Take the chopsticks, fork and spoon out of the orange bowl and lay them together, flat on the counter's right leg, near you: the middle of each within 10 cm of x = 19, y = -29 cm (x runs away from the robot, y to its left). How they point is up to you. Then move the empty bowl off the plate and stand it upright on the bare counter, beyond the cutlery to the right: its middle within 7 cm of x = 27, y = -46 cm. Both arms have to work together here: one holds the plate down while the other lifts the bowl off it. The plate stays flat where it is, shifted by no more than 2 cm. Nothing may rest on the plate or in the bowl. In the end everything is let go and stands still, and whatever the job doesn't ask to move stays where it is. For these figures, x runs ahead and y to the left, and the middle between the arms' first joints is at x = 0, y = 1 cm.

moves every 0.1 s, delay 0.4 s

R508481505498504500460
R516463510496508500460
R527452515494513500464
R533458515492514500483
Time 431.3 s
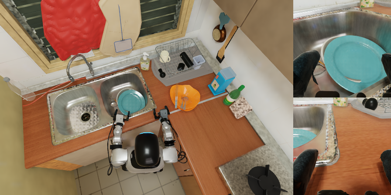C563 R526780372476517596597503523078e542779287 L457781366512512599599507487078e453776276

R543475518490516500494
R551487520489518500500
R555499523488518500500
R555503523489517500500
R545505519492512500500
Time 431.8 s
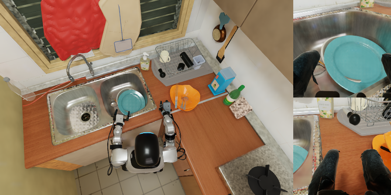C563 R536761380492522597600502508029e541774302 L457781366512512599599507487078e453776276

R534503514496506501500
R518500508
R509497504
R501495502
R501494502
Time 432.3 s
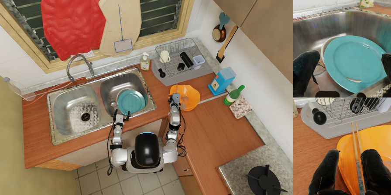C563 R555762389512535593599501487029e545766312 L457781366512512599599507487078e453776276

R501494502
R501495502
R501495502
R501495501
R501495501
R501494501
R501495501
R501495501
R501494501
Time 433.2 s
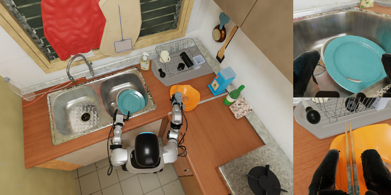C563 R557762390512536593599501487029e546765313 L457781366512512599599507487078e453776276

R501494501
R501495501
R501495501
R501495501
R501495501
R501495501
R501495501
R501496501
R500498501
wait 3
R503507504495499501500
R505514507491498501500
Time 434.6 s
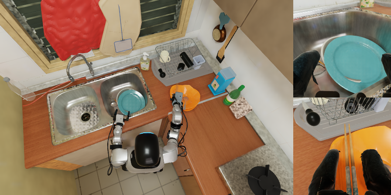C563 R557761390512535593599501487029e547764314 L457781366512512599599507487078e453776276

R506518507488498502500
R503518505490498501500
R500515503492498501500
R499513501495498501500
R499510502496499501500
R499509502497499500500
R499510501496500500500
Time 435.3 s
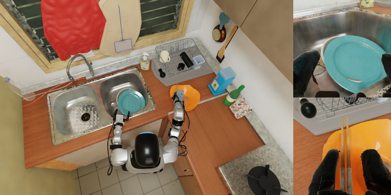C563 R560767392510546588599501488029e548761316 L457781366512512599599507487078e453776276

R500508501497500500500
R500506501
R499503501
hold
hold
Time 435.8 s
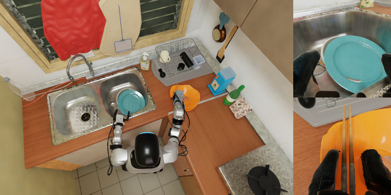C563 R559771393509551586599502489029e549760316 L457781366512512599599507487078e453776276

hold
R499500500499499499472
R499500500500499500472
R500500500500500500485
R501500500500500500486
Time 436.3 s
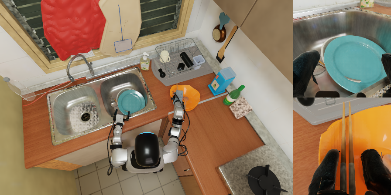C563 R559771393509551585599502489029e549760316 L457781366512512599599507487078e453776276

R501500500500500500486
R501500500500500500486
R501500499
hold
R501480490507500499490
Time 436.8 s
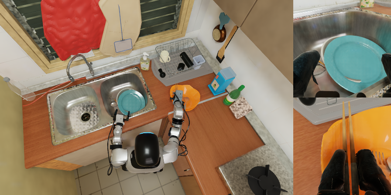C563 R559772393508551585599502490015e549760316 L457781366512512599599507487078e453776276

R502461480513499498490
R504462460512495499490
R505475446506491500490
R506489436500489500490
R503493435499488501490
R500496434498486501490
R497494435499485503490
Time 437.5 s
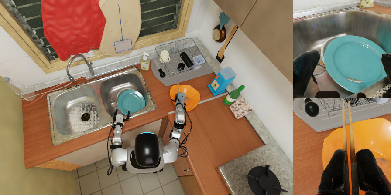C563 R562762382506542590600500494015e554763309 L457781366512512599599507487078e453776276

R500494436499486502490
R504495437500488502490
R506507442500491501490e501486416
R507516449501493499490e486488417
R507529463502496497490
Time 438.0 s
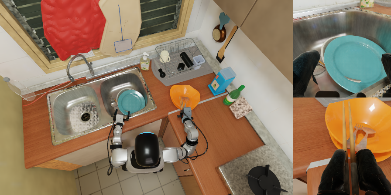C563 R565763353489548587599501511015e568763285 L457781366512512599599507487078e453776276

R506539474502498496490
R504539485500499496490
R504535490498500496490
R505526494498500497490
R505522494498501498490
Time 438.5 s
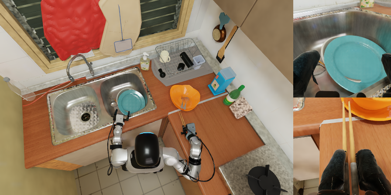C563 R567774332479550584598505521015e566760256 L457781366512512599599507487078e453776276

R505514494
R505508494498502499490
R506504494498502499490
R506504494498502499490
R506503494498502499490
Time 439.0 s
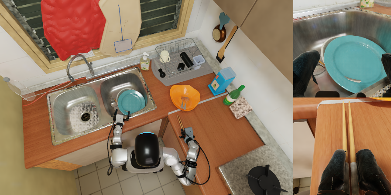C563 R566785331479550584597502523015e560762251 L457781366512512599599507487078e453776276

R505503494498502499490
R505503493497502499490
R506503493497502499490
R505503494497502499490
R505502494
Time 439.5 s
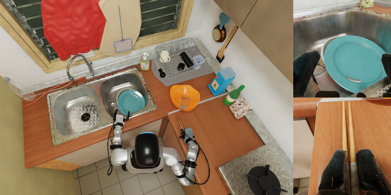C563 R566785331479550584597502523015e560762251 L457781366512512599599507487078e453776276

R505502494
R505501494
R505501494
R505501494
R505501494
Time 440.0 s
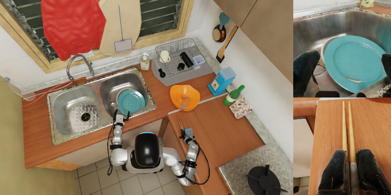C563 R566786331479551584597502523015e560762251 L457781366512512599599507487078e453776276

R505501494
R505501494
R505501494
R505502494
R504501496
R504500497
R504500497
R504500497
R504500497
R504500497
R503501497
R502501498
hold
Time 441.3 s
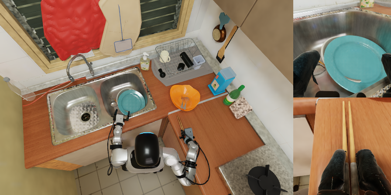C563 R567786330480552583597502522015e560762250 L457781366512512599599507487078e453776276

hold
hold
R501501499500500500514
R500500500500500500512
R500500500500500500510
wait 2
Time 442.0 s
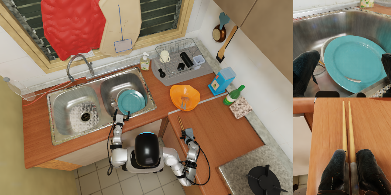C563 R567786329481552583598502522016e560761250 L457781366512512599599507487078e453776276

hold
R501480504500503500500
R502459508500505500500
R503446517499509500500
R505447521497512501500
R507461528494516502500
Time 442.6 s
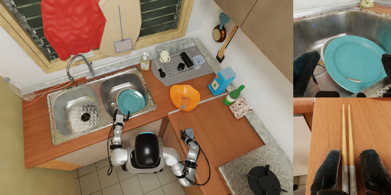C563 R568785330482553583598502520026e562761254 L457781366512512599599507487078e453776276

R508476530491518503500
R505494537490519505500
R505500548494521506500e520455524
R508508552496523507500
R511511553496524505500
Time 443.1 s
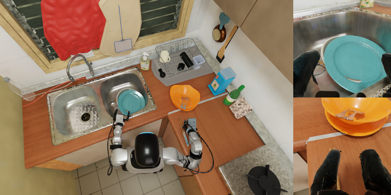C563 R572762342500552585600497502026e572759275 L457781366512512599599507487078e453776276

R511516550493522504500
R512521546490521501500
R513519536492514499500e480504544
R513514528495508498500e482504532
R511507514497504497500
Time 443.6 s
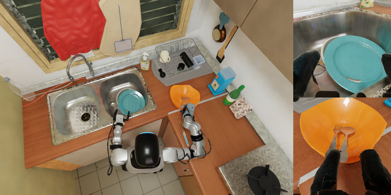C563 R572759366520555581596504473026e576748291 L457781366512512599599507487078e453776276

R508498507499502497500
R503496503
R501494503
R500493503
R500492503
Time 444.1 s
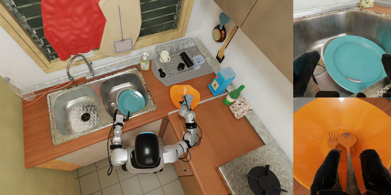C563 R575766376530562572592501461026e570749305 L457781366512512599599507487078e453776276

R500492503
R500492503
R500492503
R500492503
R500492503
R500492503
R500494502
R500497501
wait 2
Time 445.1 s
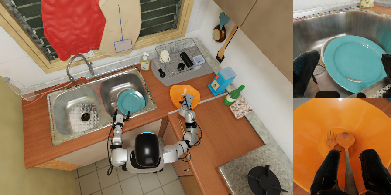C563 R575765377530561573592501461026e570749306 L457781366512512599599507487078e453776276

R500498501
R500498501
hold
hold
hold
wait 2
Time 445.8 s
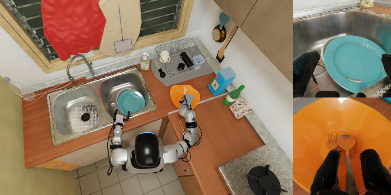C563 R575764377531561573592500461026e570748307 L457781366512512599599507487078e453776276

hold
R501509502494499503489
R502517503488497505489
R503524502485497506493
R503526500485497506500
R502523499487497505500
R501517499491498503500
R500515499494499502500
R498513500496499501500
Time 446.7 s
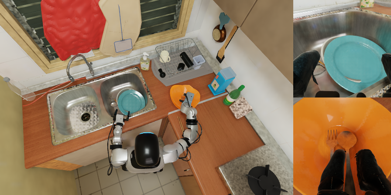C563 R576769378525571566593501464015e568745310 L457781366512512599599507487078e453776276

R497511501496499501500
R498510502496499501500
R498510501497499502500
R499509500497500501500
R498506501
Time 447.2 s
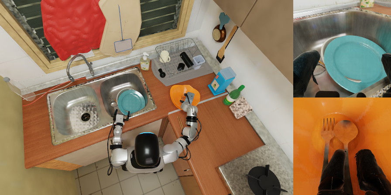C563 R577775378522578559594500465015e567742312 L457781366512512599599507487078e453776276

R498504501
R497502501
R497501501
R497500501
R496501502
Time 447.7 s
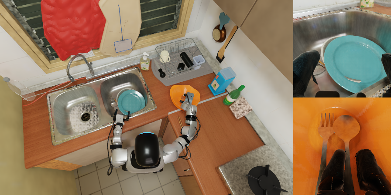C563 R577777378521580556593500464015e566742314 L457781366512512599599507487078e453776276

R496501502
R496501501
R497500501
R496500502
R497501501
R497500501
R496500502
R497500501
R497501501
R496500501
R497500501
R497500501
R497500502
R497500502
R497501501
R497501501
R497501501
R497501501
R496501501
R497501501500499501485
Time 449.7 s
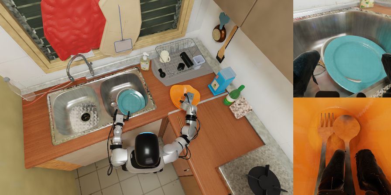C563 R577777378521580556593500464015e566742314 L457781366512512599599507487078e453776276

R496501501500499501485
R497501501500499501491
R497501501500499500491
R497501501500499500491
R497500501
R497500501
R497488499507499498491
R497475497514499495491
R495462498521498494491
R492454500524497494491
R492458490523494495491
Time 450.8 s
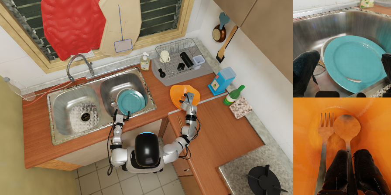C563 R578777378523580556593499464010e567743312 L457781366512512599599507487078e453776276

R493465480520490496491e514513464
R492474468517484498491e514512453
R491479461514481500491
R495481455513480499491
R494479457513479500491
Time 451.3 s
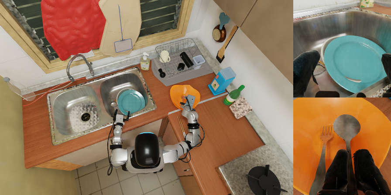C563 R579766372527560575595498468010e573748299 L457781366512512599599507487078e453776276

R497483455513480499491
R499489452512480498491
R501507454508484497491
R502520459506488495491
R501535469503493495491
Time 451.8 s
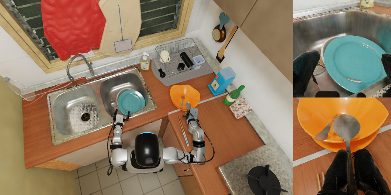C563 R576764352499550587600505498010e575753275 L457781366512512599599507487078e453776276

R500545475500496496491
R498541485498497497491
R500535490498499498491
R499525495
R500521495
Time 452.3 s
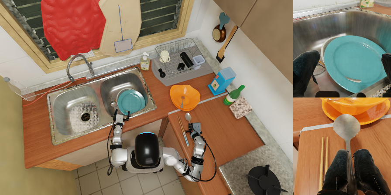C563 R576775336487544589599503513010e567758255 L457781366512512599599507487078e453776276

R500513496
R500507495
R500503496
R500503496
R500502496
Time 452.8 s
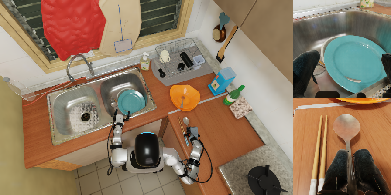C563 R576785334486545588599501515010e563761253 L457781366512512599599507487078e453776276

R500503495
R500503495
R500502496
R500502496
R500502496
R500503495
R500503495
R500502496
R500501497
R500502497
R500502497
R500502497
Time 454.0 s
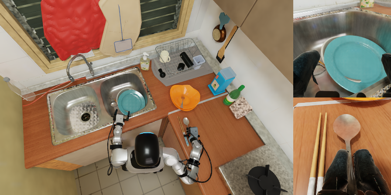C563 R576785334487545588599501514010e563761252 L457781366512512599599507487078e453776276

R500502497
R500501497
R500501497
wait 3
R500500499499500500517
R500500500500500500517
R500499500500500500514
hold
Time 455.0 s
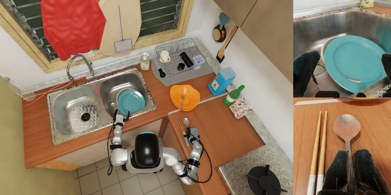C563 R577786333487546588599501514010e563761252 L457781366512512599599507487078e453776276

hold
hold
hold
R499476504499502501500
R498454509498505501500
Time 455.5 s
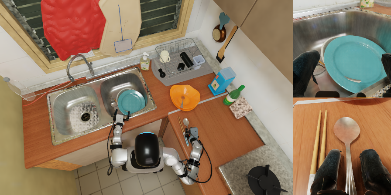C563 R576786333487546588599501514026e564760254 L457781366512512599599507487078e453776276

R495441519496509501500
R494443526495513501500
R492461539493516502500
R492482546489518503500
R493504553487519504500
R494517557486519505500
R496522560488521504500
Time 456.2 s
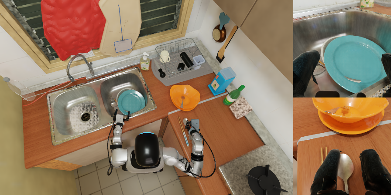C563 R575761345500545589600500500026e572756268 L457781366512512599599507487078e453776276

R498524561488521503500
R500524547489514501500
R505520533491508498500
R509511516495504496500e488500517
R505503508499502497500e493502509
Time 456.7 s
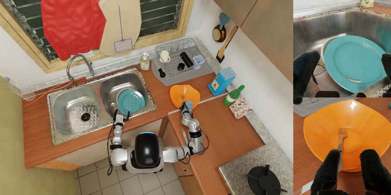C563 R569760372518555581597505475026e574749296 L457781366512512599599507487078e453776276

R504498503
R504493502
R502492503
R502492503
R501492503
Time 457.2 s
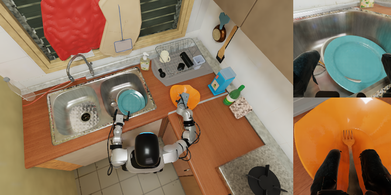C563 R569767380524562575595501469026e568748308 L457781366512512599599507487078e453776276

R501492503
R501492503
R501492503
R501492503
R501493502
R501495502
R501497501
R501498501
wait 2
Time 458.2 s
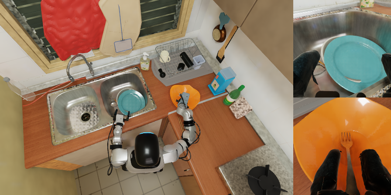C563 R569766380525561575595501468026e568748309 L457781366512512599599507487078e453776276

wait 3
R502507502493498502500
R503516505487496505500
R503524504483495505500
R504529500483496504500
R502527499486497503500
R501519499490498501500
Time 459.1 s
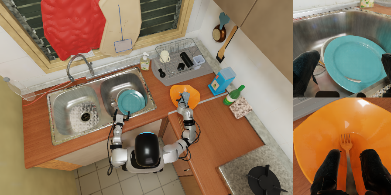C563 R570765382522564574595502470026e567746310 L457781366512512599599507487078e453776276

R500515499493499501500
R499513499494499500500
R499513499495499501500
R499512500496499500500
R499511500496499500500
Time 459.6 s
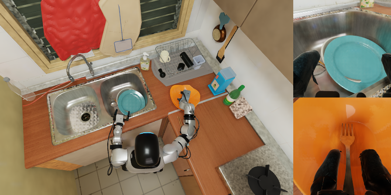C563 R571773383517576563596501473026e564741315 L457781366512512599599507487078e453776276

R498509501497499500500
R499506500
R499504500
R498502501
R498501500
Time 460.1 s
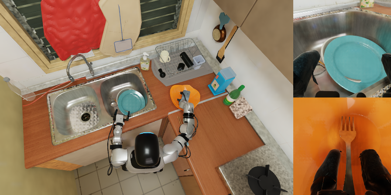C563 R571777383516579559596501473026e563740317 L457781366512512599599507487078e453776276

R497501501
R497501501
R497501501
R497501500
R497500500
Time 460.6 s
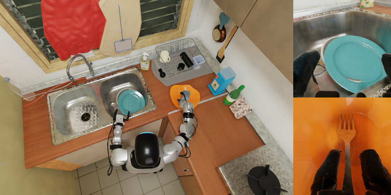C563 R571778383516580558596500473026e562740317 L457781366512512599599507487078e453776276

R497500500
R497501501
R496501501
R497501500
R497501500
R497501500
R497501500
R497501501
R497501500
R497501500
R497501500
R497501500
R497501500
R497501500
R497501500
R497501500
R497501500499499500474
R498501500499499500474
R499501500499500500487
R500500500500500500492
R501500500500501500492
R500500500500500500492
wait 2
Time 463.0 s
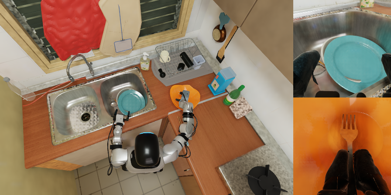C563 R571778383515580558597500474009e563741316 L457781366512512599599507487078e453776276

R500486498508500498492
R501471496516500496492
R499456495523499495492
R496447497526499495492
R503455480524494496492
R510464464521490498492
R516472450518486499492e525501427
R511473450518483501492e513504428
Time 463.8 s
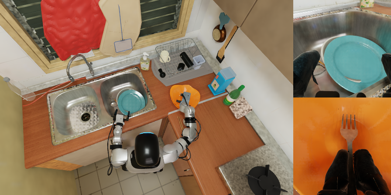C563 R572769380520567572597499475009e569745306 L457781366512512599599507487078e453776276

R518472447518484500492
R525469447518485497492
R525484448515488496492
R524501449511490495492
R516524460506494495492
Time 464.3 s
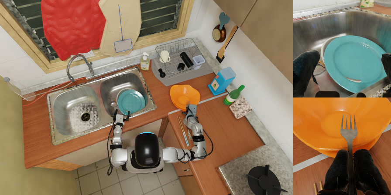C563 R578768357503555584600505493009e577748279 L457781366512512599599507487078e453776276

R511541469501496494492
R506544481499498495492
R505542486497500496492
R504530492497500497492
R504524494497501498492
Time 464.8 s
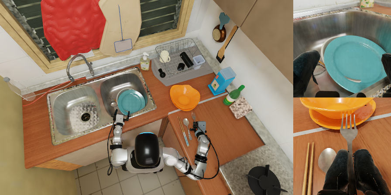C563 R585773338491542590600505507009e571754257 L457781366512512599599507487078e453776276

R504514495
R504508495
R504504495
R504503495
R504503495
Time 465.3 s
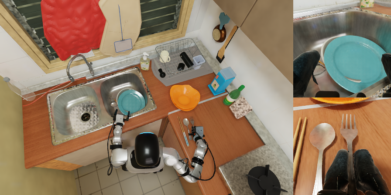C563 R585785335491544589600503508009e567758255 L457781366512512599599507487078e453776276

R504503495
R504503495
R504502495
R505502495
R504501496
R504501496
R504501497
R504501497
R504501496
R504501496
R504501497
R504501497
R504501496
R504501497
R504501497
R504501497
R503501497
R503501497
R503500497
R502500497
R502500497500500499528 L507494509499501507466
R503500498500500499528 L514489519498501513466
R503485500500498496521 L519484525498502518478
R503472502499496492500 L519484525498502519495
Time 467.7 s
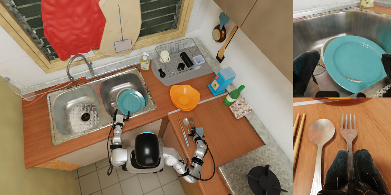C563 R586786335492545589600503508009e567758255 L457781366512512599599507487078e453776278

R501469505500492487500 L519486524498502520500
R500476508501489485500 L519486524498501520500
R501483508501488483500 L519489522498502520500
R503485508501488481500 L518490520499502520500
R504487508501489481500 L519492517500504520500
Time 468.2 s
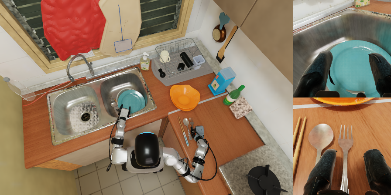C563 R586779336491546588599494513035e569755255 L465774376513518598594528482045e453774289

R504488508500489481500 L521492515501505520500
R503491509500489481500 L522492511501506519500
R502494510500488481500 L523493509502507518500
R502497511501488482500 L523494506503508518500
R502498512501488482500 L524494505504508517500
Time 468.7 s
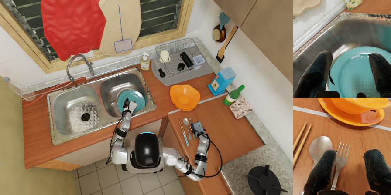C563 R585772341485547587590469532035e573750258 L474770385513524596581553476045e453769302

R502499511500488482500 L525494503505509517500
R501500511500488481500 L526494501505510516500
R501500511500488481500 L527495500505511516500
R501499512500488482500 L526493501505511516500
R502498512500488482500 L526493501505510516500
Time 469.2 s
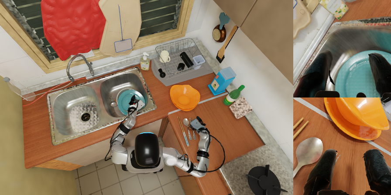C563 R585769346482549585571446546035e576747263 L486769387519526594561572467045e455764309

R502499512500488482500 L525493501506510516500
R502500511500488482500 L525494501506510516500
R502499512501488482500 L526494501505511515500
R502499512501488482500 L527493501505511515500
R502499512500488482500 L527493501505510515500
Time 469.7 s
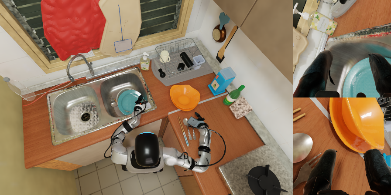C563 R583768352479553582543430557035e578744269 L498768387529529591536585462045e457760314

R502500510500489483500 L525493501506509514500
R503501509500490486500e501497514 L520493502505508512500
R503501507500492488500e500500512 L516493502504507510500
R504502503499496493500 L510492503504504506500
R504504501498497494500 L509492503504503505500
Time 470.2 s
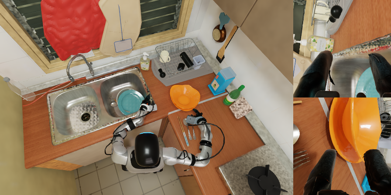C563 R582767358477557579511421560035e580741276 L510768386537533587510592461045e460755318

R503499503500498494500 L508491504504503504500
R503497505500497493500 L509490504504503504500
R503497504500497494500 L508490504503503504500
R503497505501497494500 L508490504503503504500
R504499504501497494500 L509490504503503504500
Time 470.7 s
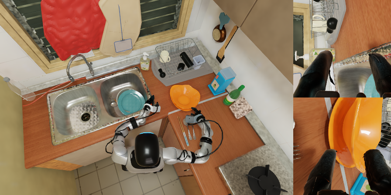C563 R582768360476560577495420560035e580740280 L515769386540536584496593463045e463752320

R504498503501498496500 L506491504503502503500
R504498501 L503491504503501501500
R504498500 L500490504503500500500
R504496501 L500490505503499499500
R504496501 L499490505503499499500
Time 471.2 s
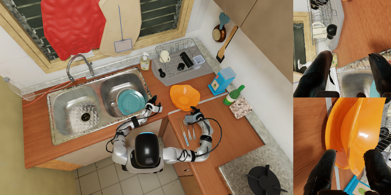C563 R581767362476561576485421559035e580740283 L519769385542538582488592464045e465750321

R504496501 L499490505503499499500
R503496501 L499489505503499499500
R503496501 L499489505503499499500
R504496501 L499489505503499499500
R504495501 L500490505503500499500
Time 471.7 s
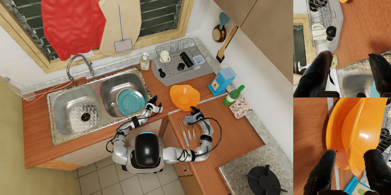C563 R581768362476562575485421560035e580740283 L519769385542538582487592464045e466750321

R504495501 L500490505503500499500
R504495502 L499491504
R504495502 L499491504
R504496501 L499491504
R504497501 L500491504
R504496501 L500492504
R504496501 L499492504
R503496501 L499492504
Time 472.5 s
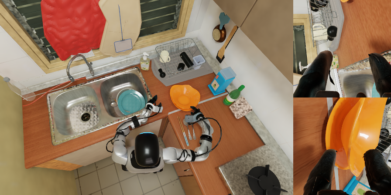C563 R581768362476561575485421559035e580740283 L519768386542538582487592464045e466750321

R504496501 L499492504
R504495501 L499492504
R504495501 L500492503
R503495501 L500494503
R504495502 L500496502
R504495502 L500497501
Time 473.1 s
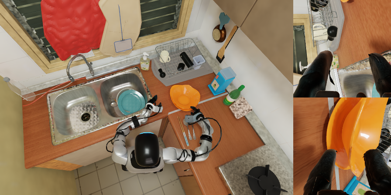C563 R581768362476562575485421560035e580740283 L519768386543537582487593465045e466750321

R503494502 L500497501
R503496501 L500497501
R504496501 L500497501
R504496501 L500497501
R504496501 L500497501
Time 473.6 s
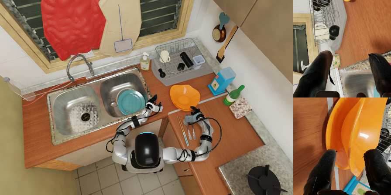C563 R581768362476561575484421559035e580740284 L519767386542537583487593466045e466750321

R504501507497502498505 L500497501
R506506513493502497505 L501498500
R506512516492502498500
R506521513492502499500
R503522512494502499500
R501519513496501499500
R502512508
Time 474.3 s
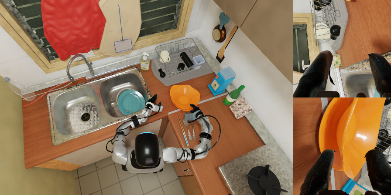C563 R581767367477564574483423561040e579741288 L519766387542536583487593466045e466750321

R504506502
R504501499
R502498501
R502498501
R502498501
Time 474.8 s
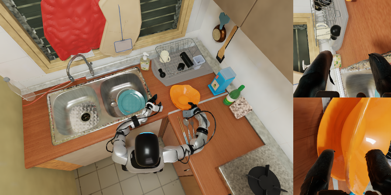C563 R580775371478568570482427566040e576744296 L519766387542536583488593466045e466750321

R502497501
R502497501
R502497501
R502497501
R502497501
R502497501
R502497501
R502497501
R502497501
R502497501
R502497501
R501497501
R501497502
R501497502
R501497501
R501498500
R501498501
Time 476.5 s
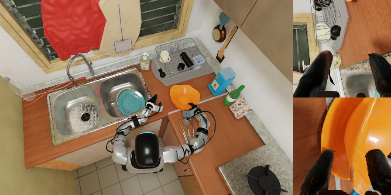C563 R581775371479569569483427566040e576744296 L519766386542536583488593466045e466750321

R500497501
R500497501
R501497501501501500460
R501497501501501500460
R501497501501501500475
R501496501501500500495
R501496501
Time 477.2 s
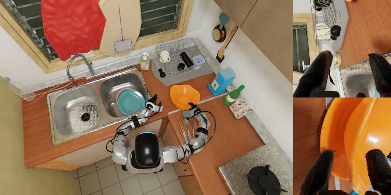C563 R581775371479569569482427566026e576744296 L519766386542536583488593466045e466750321

R501497501
R501497501
R501497501
R501496501
R501496501
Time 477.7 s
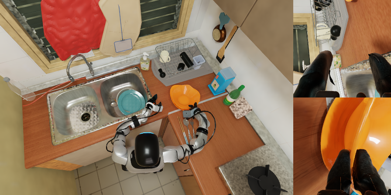C563 R581775371479569569482428567005e576744296 L519766386542536583488593466045e466750321

R501496501
R502495502500501504496
R502493502498501507496
R499493500497501510496
R495493497497500510496
R492494496498500508496
R490493496499500507496
R489493496499500506496
R489493496499500505496
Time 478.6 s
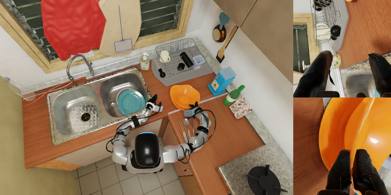C563 R581774371474570566489430570005e575744298 L519766386542536583488593466045e466750321

R492494499500500504496
R496495500
R499495501
R499495502
R499496502
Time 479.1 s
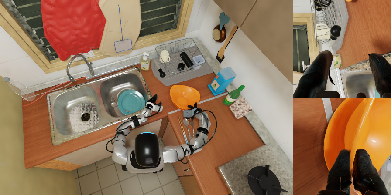C563 R577773368469571564493432573005e576744296 L519766386542536583488593466045e466750321

R499496502
R499496502
R499495502
R499496502
R499496502
R499495502
R499496502
R499496502
R499495502
R499496502
R499496502
R499496502
R499495502
R499495502
R499496502
R499496502
R499496502
R499496502
R499496502
R499496502
R499496501501500501536
R500496501501500500536
R501498500501500500527
R501499500500500499507
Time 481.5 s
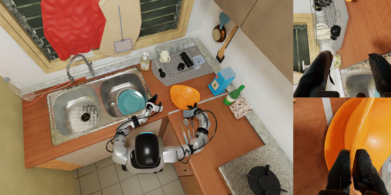C563 R577773368468570564494432573005e576744296 L519766386542536583488593466045e466750321

hold
hold
R502501499
R502501499
R502502499
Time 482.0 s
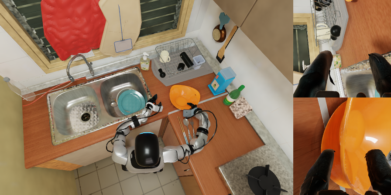C563 R576772369467569565495430572040e576744296 L519766386542536583488593466045e466750321

R506492488499504504500
R511482478500508508500
R508480482501507508500
R504482494504508512500
R506489498504511515500
R511498497502515517500 L505500496499502500500
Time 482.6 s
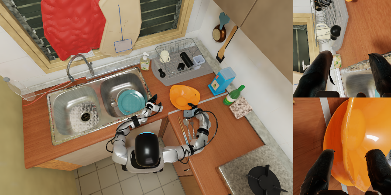C563 R579771364469570564500432574040e577743293 L519766386542536583488593466045e466750321

R510499501503516517500 L510500492499504501500
R510501503503516518500 L514500488498506501500
R510504501502516518500 L516500486498507501500
R511504501501516518500 L516500486498507501500
R511505501501516518500 L516501486498507501500
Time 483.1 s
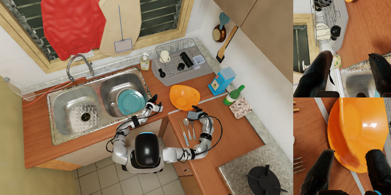C563 R582768362467561572527433569040e579742286 L520766386544536582487593466045e466750321

R511504501501516518500 L516501486498507501500
R511506500501516518500 L516501487498507501500
R511506500501516517500 L516501486498507501500
R510506500501516517500 L516501486498506502500
R511506500501516517500 L515501486498506502500
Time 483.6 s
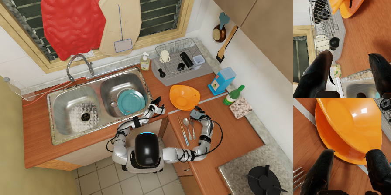C563 R586770363469551580559444558040e579746284 L527766380550539577482592465045e467749322

R511506500501516518500 L515501487498506501500
R511507499501515518500 L515502487497506501500
R511508499500515517500 L515502487497506501500
R511508499500515517500 L516502487498506501500
R511508499500516517500 L514503488498505501500
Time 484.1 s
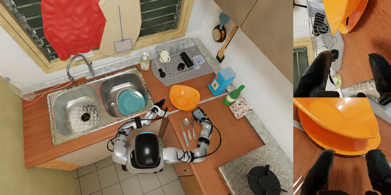C563 R590773364477542588583462540040e578749282 L534766375556541572477591466045e470748322

R510507499501516518500 L514503489498503501500
R510507499501515517500 L515503489498502501500
R508509506500512514500 L513503491
R507509513500509511500 L510503493
R506511513499507507500 L508503495
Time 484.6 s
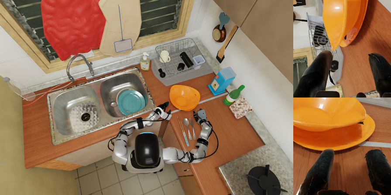C563 R594776364487537592597486519040e576753282 L541766370562543565473590466045e473748321

R504515509497504504500 L506503497
R502514507496502501500 L505502498
R501511507497501499500 L503502499
R500511505497500499500 L503501499
R500510505497500498500 L503501499
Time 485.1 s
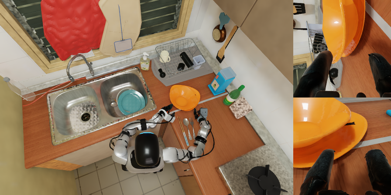C563 R596777369494533594600503506040e574756287 L547766366563544564472589465045e477747320

R501509506498499498500 L504501498
R500509506498499498500 L503501499
R500508503
R499507500497499499500
R499505499
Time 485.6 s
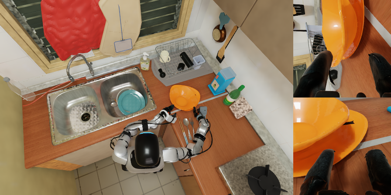C563 R596779373495533594600503504040e573756291 L549767365563545564472589465045e479747320

R499505499
R499505498
R499504499
R499504499
R499504499
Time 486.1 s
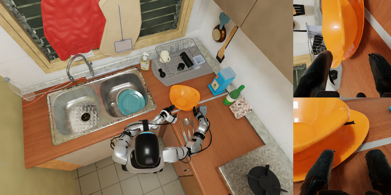C563 R597780374495534594600504504040e573756293 L549767365562545564472589465045e480747320

R499503499
R499503499
R499503499
R499503499
R499503499
R499503499
R499502499
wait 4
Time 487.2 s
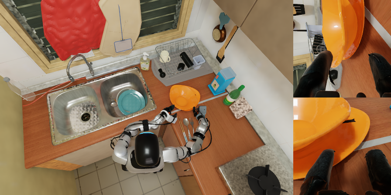C563 R596781374494535593600503505040e573756293 L549767365562545564472589465045e480747319

R501503500 L505503504501501499500
R501504500 L510506508
R501503500 L508506507
R499504500 L507505509500500499500
R499504501 L508504508501500498500
R500505500 L508505508
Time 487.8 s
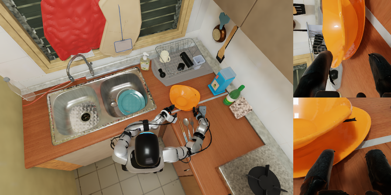C563 R596781374494536593600502505040e573756293 L550768366563543565473590466045e481747319

R500504500 L504504506
R500504500 L504503505
R500504500 L505502505500500499500
R499504500 L506503505
R499504500 L505504506501500499500
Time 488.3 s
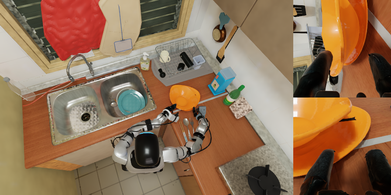C563 R596782374494535594600502506040e572756293 L553770369563542565474591467045e486747317

R499504499 L504504506
R499504499 L502503504
R499504500 L500501503
R499504500
R499504499
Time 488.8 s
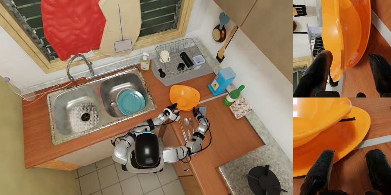C563 R596782374494535594600502506040e572756293 L556771371564540566475592468045e490745315

R499504499
R499504499
R499504500
R499504500
R499504500
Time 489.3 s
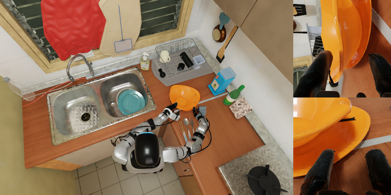C563 R596782374494535594600502506040e572756293 L556772372563540566475592468045e492744314

R499504499
R499504499
R499504499
R499504499
R499504499
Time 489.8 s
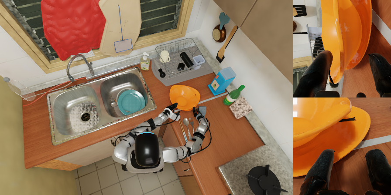C563 R596782374494535594600502506040e572756293 L556772372564540566475592468045e492744314

R499504499
R499504499
R499504499
R499504499
R499504499
R499504500
R499503500
R500502500
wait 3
L500500500500500500460
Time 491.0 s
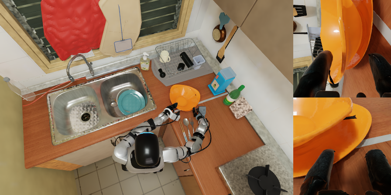C563 R596782374494535593600502506040e572757293 L556772372564540566475592468045e492744314

L500500500500500500460
L500500500500500500470
L500500500500500500489
hold
hold
hold
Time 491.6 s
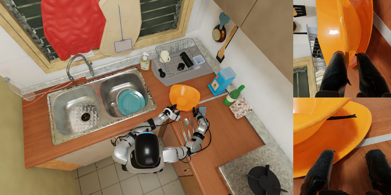C563 R596783374494536593600503505040e572757293 L556772372564540566475591468005e492744314

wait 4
L498495504
L496490508
L495486510
L496485509
L493487503498504501496
L490488499496507503496
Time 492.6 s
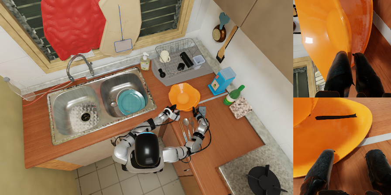C563 R596783374494536593600503505040e572757294 L555771373563541566474591468005e491744315

L488491492494510505496
L491495484493512507496
L491497481492513507496
L491496480493513507496
L489496482492512507496
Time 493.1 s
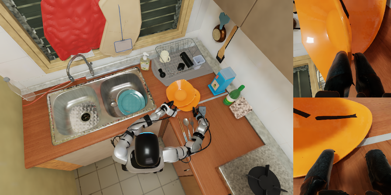C563 R596783374494535593600503505040e572757294 L549766376564545562469589467005e484742320

L489496482492512507496
R500494496500499497500 L494496487494508504496
R500488493499498495500 L500493492497505500496
R500488484498493490500 L503493496499502498496
R500489478498490487500 L502493500
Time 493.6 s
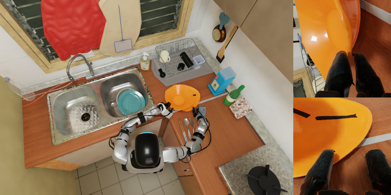C563 R596783374494535593600503505040e573756292 L543766370566560545451580464005e475740324

R499489476499488483500 L502493501
R497485478501486482500 L502493501
R493482487503485482500 L502493501
R492480494505485482500 L501493501
R490479498506485482500 L501494501
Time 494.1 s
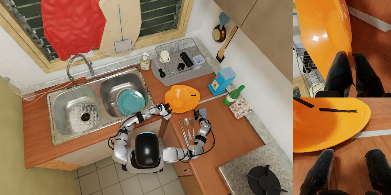C563 R597782365491542590598488515040e575754286 L543766367567563541448578465005e473739324

R490481498505485482500 L502493501
R490482498505485482500 L502494501
R490482497505485482500 L502494501
R491483496505485482500 L501494501
R490482497505485482500 L502494501
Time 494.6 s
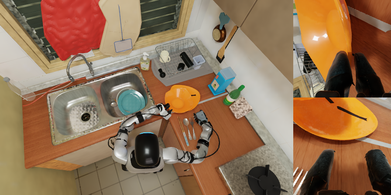C563 R593776361481542589586463536040e577751280 L543766367567563540448578465005e473739324

R491483497505485482500 L502494501
R492484496505485482500 L502494501
R492484496505485482500 L502494501
R493484496505486482500 L502494501
R492484496505486482500 L501495501
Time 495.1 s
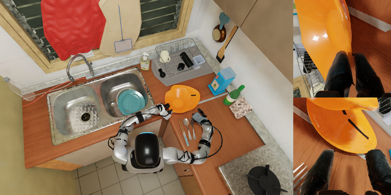C563 R588771360472543586563441551040e578748279 L543766367567563541448578465005e473739324

R492485495504486483500 L501495501
R492485495504486483500 L501495501
R493485495504486483500 L501495501
R492484496505486483500 L501495501
R492484496505486483500 L501495501
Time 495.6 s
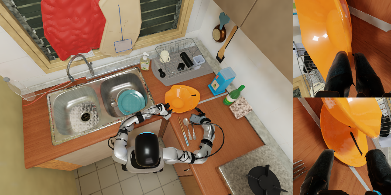C563 R583765358464547581532425558040e579744280 L543766367567562541448578465005e473739324

R492484496505486483500 L501497500
R493484496505486483500
R492485496505486483500
R492486496504486483500
R491496503500489485500
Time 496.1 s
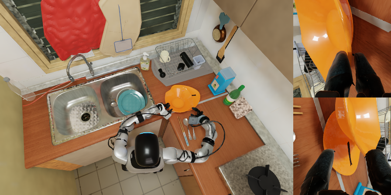C563 R579760356459552575499418557040e580740281 L543765368568562541449579465005e473739324

R491505509496493488500
R493513509494497492500
R496516507493499495500
R497513507494500497500
R497511507495501498500
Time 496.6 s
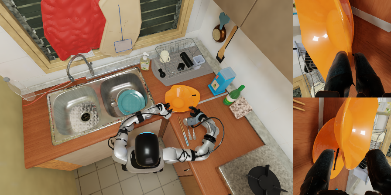C563 R573756357458559569468419550040e580737285 L543765368568561541449579465005e473739324

R499510505495502499500
R500508504497501499500
R498505505498500499500
R499506505498501499500
R500505505498501499500
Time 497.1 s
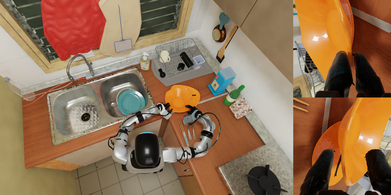C563 R571762360461567563462426556040e579738289 L543765367568561540449579465005e473739324

R501502503
hold
hold
R501498500
R501498500
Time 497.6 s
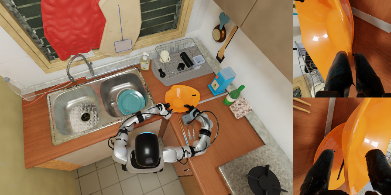C563 R570764362462570560460429558040e578739292 L543765367568561540449579465005e473739324

R501498501
R500496502
R500496501
R500497501
R500497501
R500496502
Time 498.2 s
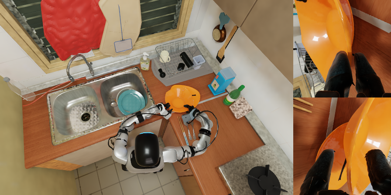C563 R570765362462571560460429558040e578739292 L543765367568561540449579465005e473739324

R500496501
R500496501
R500496501
R500496501
R500496501
R500496501
R500496501
R500496501
R500496501
R500496501
R500496501
R500496501
R500496501
R500497501
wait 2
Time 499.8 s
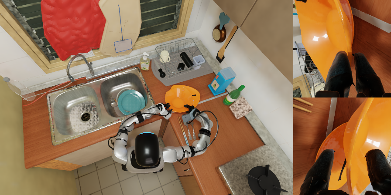C563 R570765362463571560460429558040e578739292 L543765367568561540449579465005e473739324

hold
R500499501500501501460
R500499500500501501460
R500500500500500500475
R499499500500499500495
R499499501
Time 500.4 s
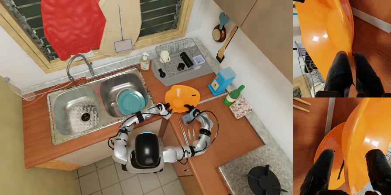C563 R570764362462570561461429558026e578739292 L543765367568561540449579465005e473739324

hold
R498499501
R498499501
R498499501
R498499501
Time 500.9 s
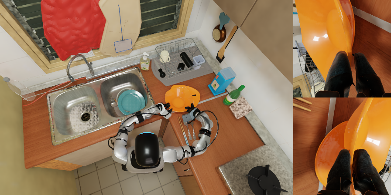C563 R571764362463571560461429559005e578739292 L543764368568561541450579465005e473739324

R498499501
R498499501
R498499501
R498499501
R498499501
R498499501 L500500500500500500536
R498499501 L500500500500500500536
L500498501500499499527
L500498501500499499507
L501498501
L501498501
L501498501
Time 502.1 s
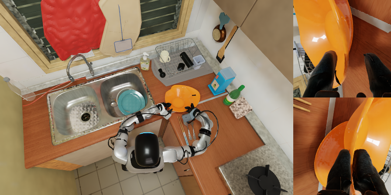C563 R570764362463571560461429559005e578739292 L543765367567562540449579465039e473739324

L500498502
L500498502
R513502493501508502496 L488492500
R526504485502515503496 L476485498
R525500487502514502496 L479485496
R521489492506514502496 L480485503501495495500
R523488491507516502496 L475488513502490493500
R524492489504515500496 L474489517502489493500
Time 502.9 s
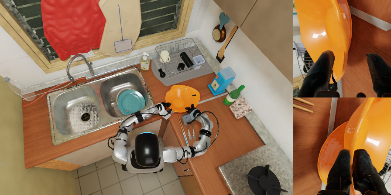C563 R575768358467572561467431564005e579739288 L539764368566563541449578464040e470739324

R523484492508515500496 L476488521504488492500
R527487487506517499496 L475488525504486490500
R526495484502515498496 L477490524504486491500
R527491485502515497496 L476489525504486491500
R529494481501517498496 L473489527505485491500
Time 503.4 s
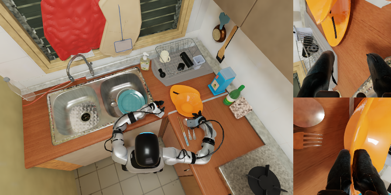C563 R585767353479568570484427567005e580737277 L528761370565559548457581460040e460741324

R526499481500516498496 L475490525505486492500
R527498480500516498496 L486491516504491495500
R530499478500518497496 L495492507503496497500
R527501479499516498496 L497494504502498498500
R524504482500513498496 L498494504
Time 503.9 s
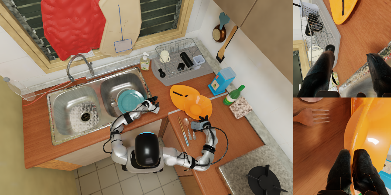C563 R597767344497568573502427568005e579741268 L517760380559550564475586456040e456743323

R521508483499511498496 L498494503
R522512482499511498496 L498495503
R520510484499510498496 L498495503
R516508486499508498496 L498495503
R512506489498506498496 L498495503
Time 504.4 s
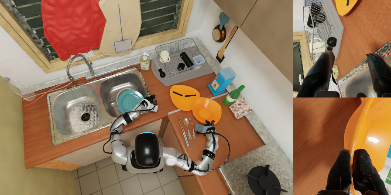C563 R606769337512567573515426566005e577744263 L516759381558548565477587456040e455744323

R509507492498504498496 L498495503
R506508495499502498496 L499496502
R505511495 L500497501
R504512495
R504512495497501499496
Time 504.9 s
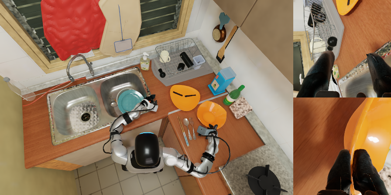C563 R611771333519567572521426564005e576746261 L516759382558548566478587457040e455744323

R504512495497502499496
R503509495
R503506495
R502503497
R501503497
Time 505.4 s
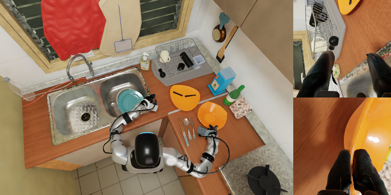C563 R612775332520567571521426563005e575747261 L515758382558547567478588457040e455744322

R501503497
R502503497
R502503497
R502503497
R502503497
R502503497
R502502497
R501502497
R501501497
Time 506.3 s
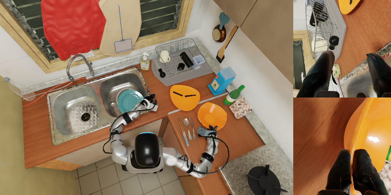C563 R612776332521567571522426564005e575747261 L515758382558547567479588457040e455744322

R502502497
R501501498
R501501498
R502501498
R501501498
R501501498
R501501498
R501501498
R501501498
R501501498
R501501498
R501501498
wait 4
R500500500500500500536
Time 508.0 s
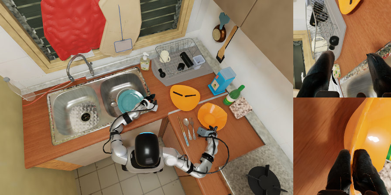C563 R613776331522568570522427564005e575747261 L515758382558547567479588457040e455744322

R500500500501500500536
R500500500500500500527
R500501499500500500507
hold
hold
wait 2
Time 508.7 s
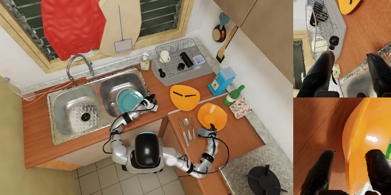C563 R613776331522567570522426564040e575747260 L515758382558547567479588457040e455744322

hold
R497493492
R495485485
R492477480
R491473482
R491473482
R491473482
R494482488
R496490495
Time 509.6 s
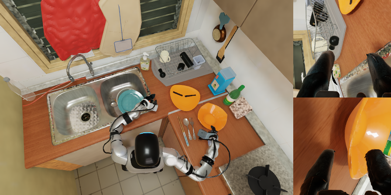C563 R611771324523568569522427565040e573746255 L515758382558547567479588457040e455744322

R498497500
hold
hold
hold
hold
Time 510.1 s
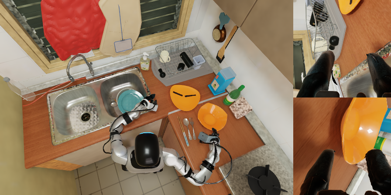C563 R609764320523567571521426564040e571744251 L515758382558547567479588457040e455744322

hold
hold
hold
hold
hold
hold
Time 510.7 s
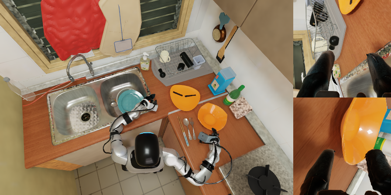C563 R609764320522567571521426564040e571744251 L515758382558547567479588457040e455744322

hold
hold
hold
hold
hold
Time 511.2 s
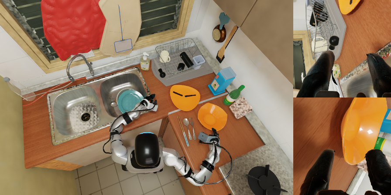C563 R609764320522567571521426564040e571744251 L515758382558547567479588457040e455744322

done
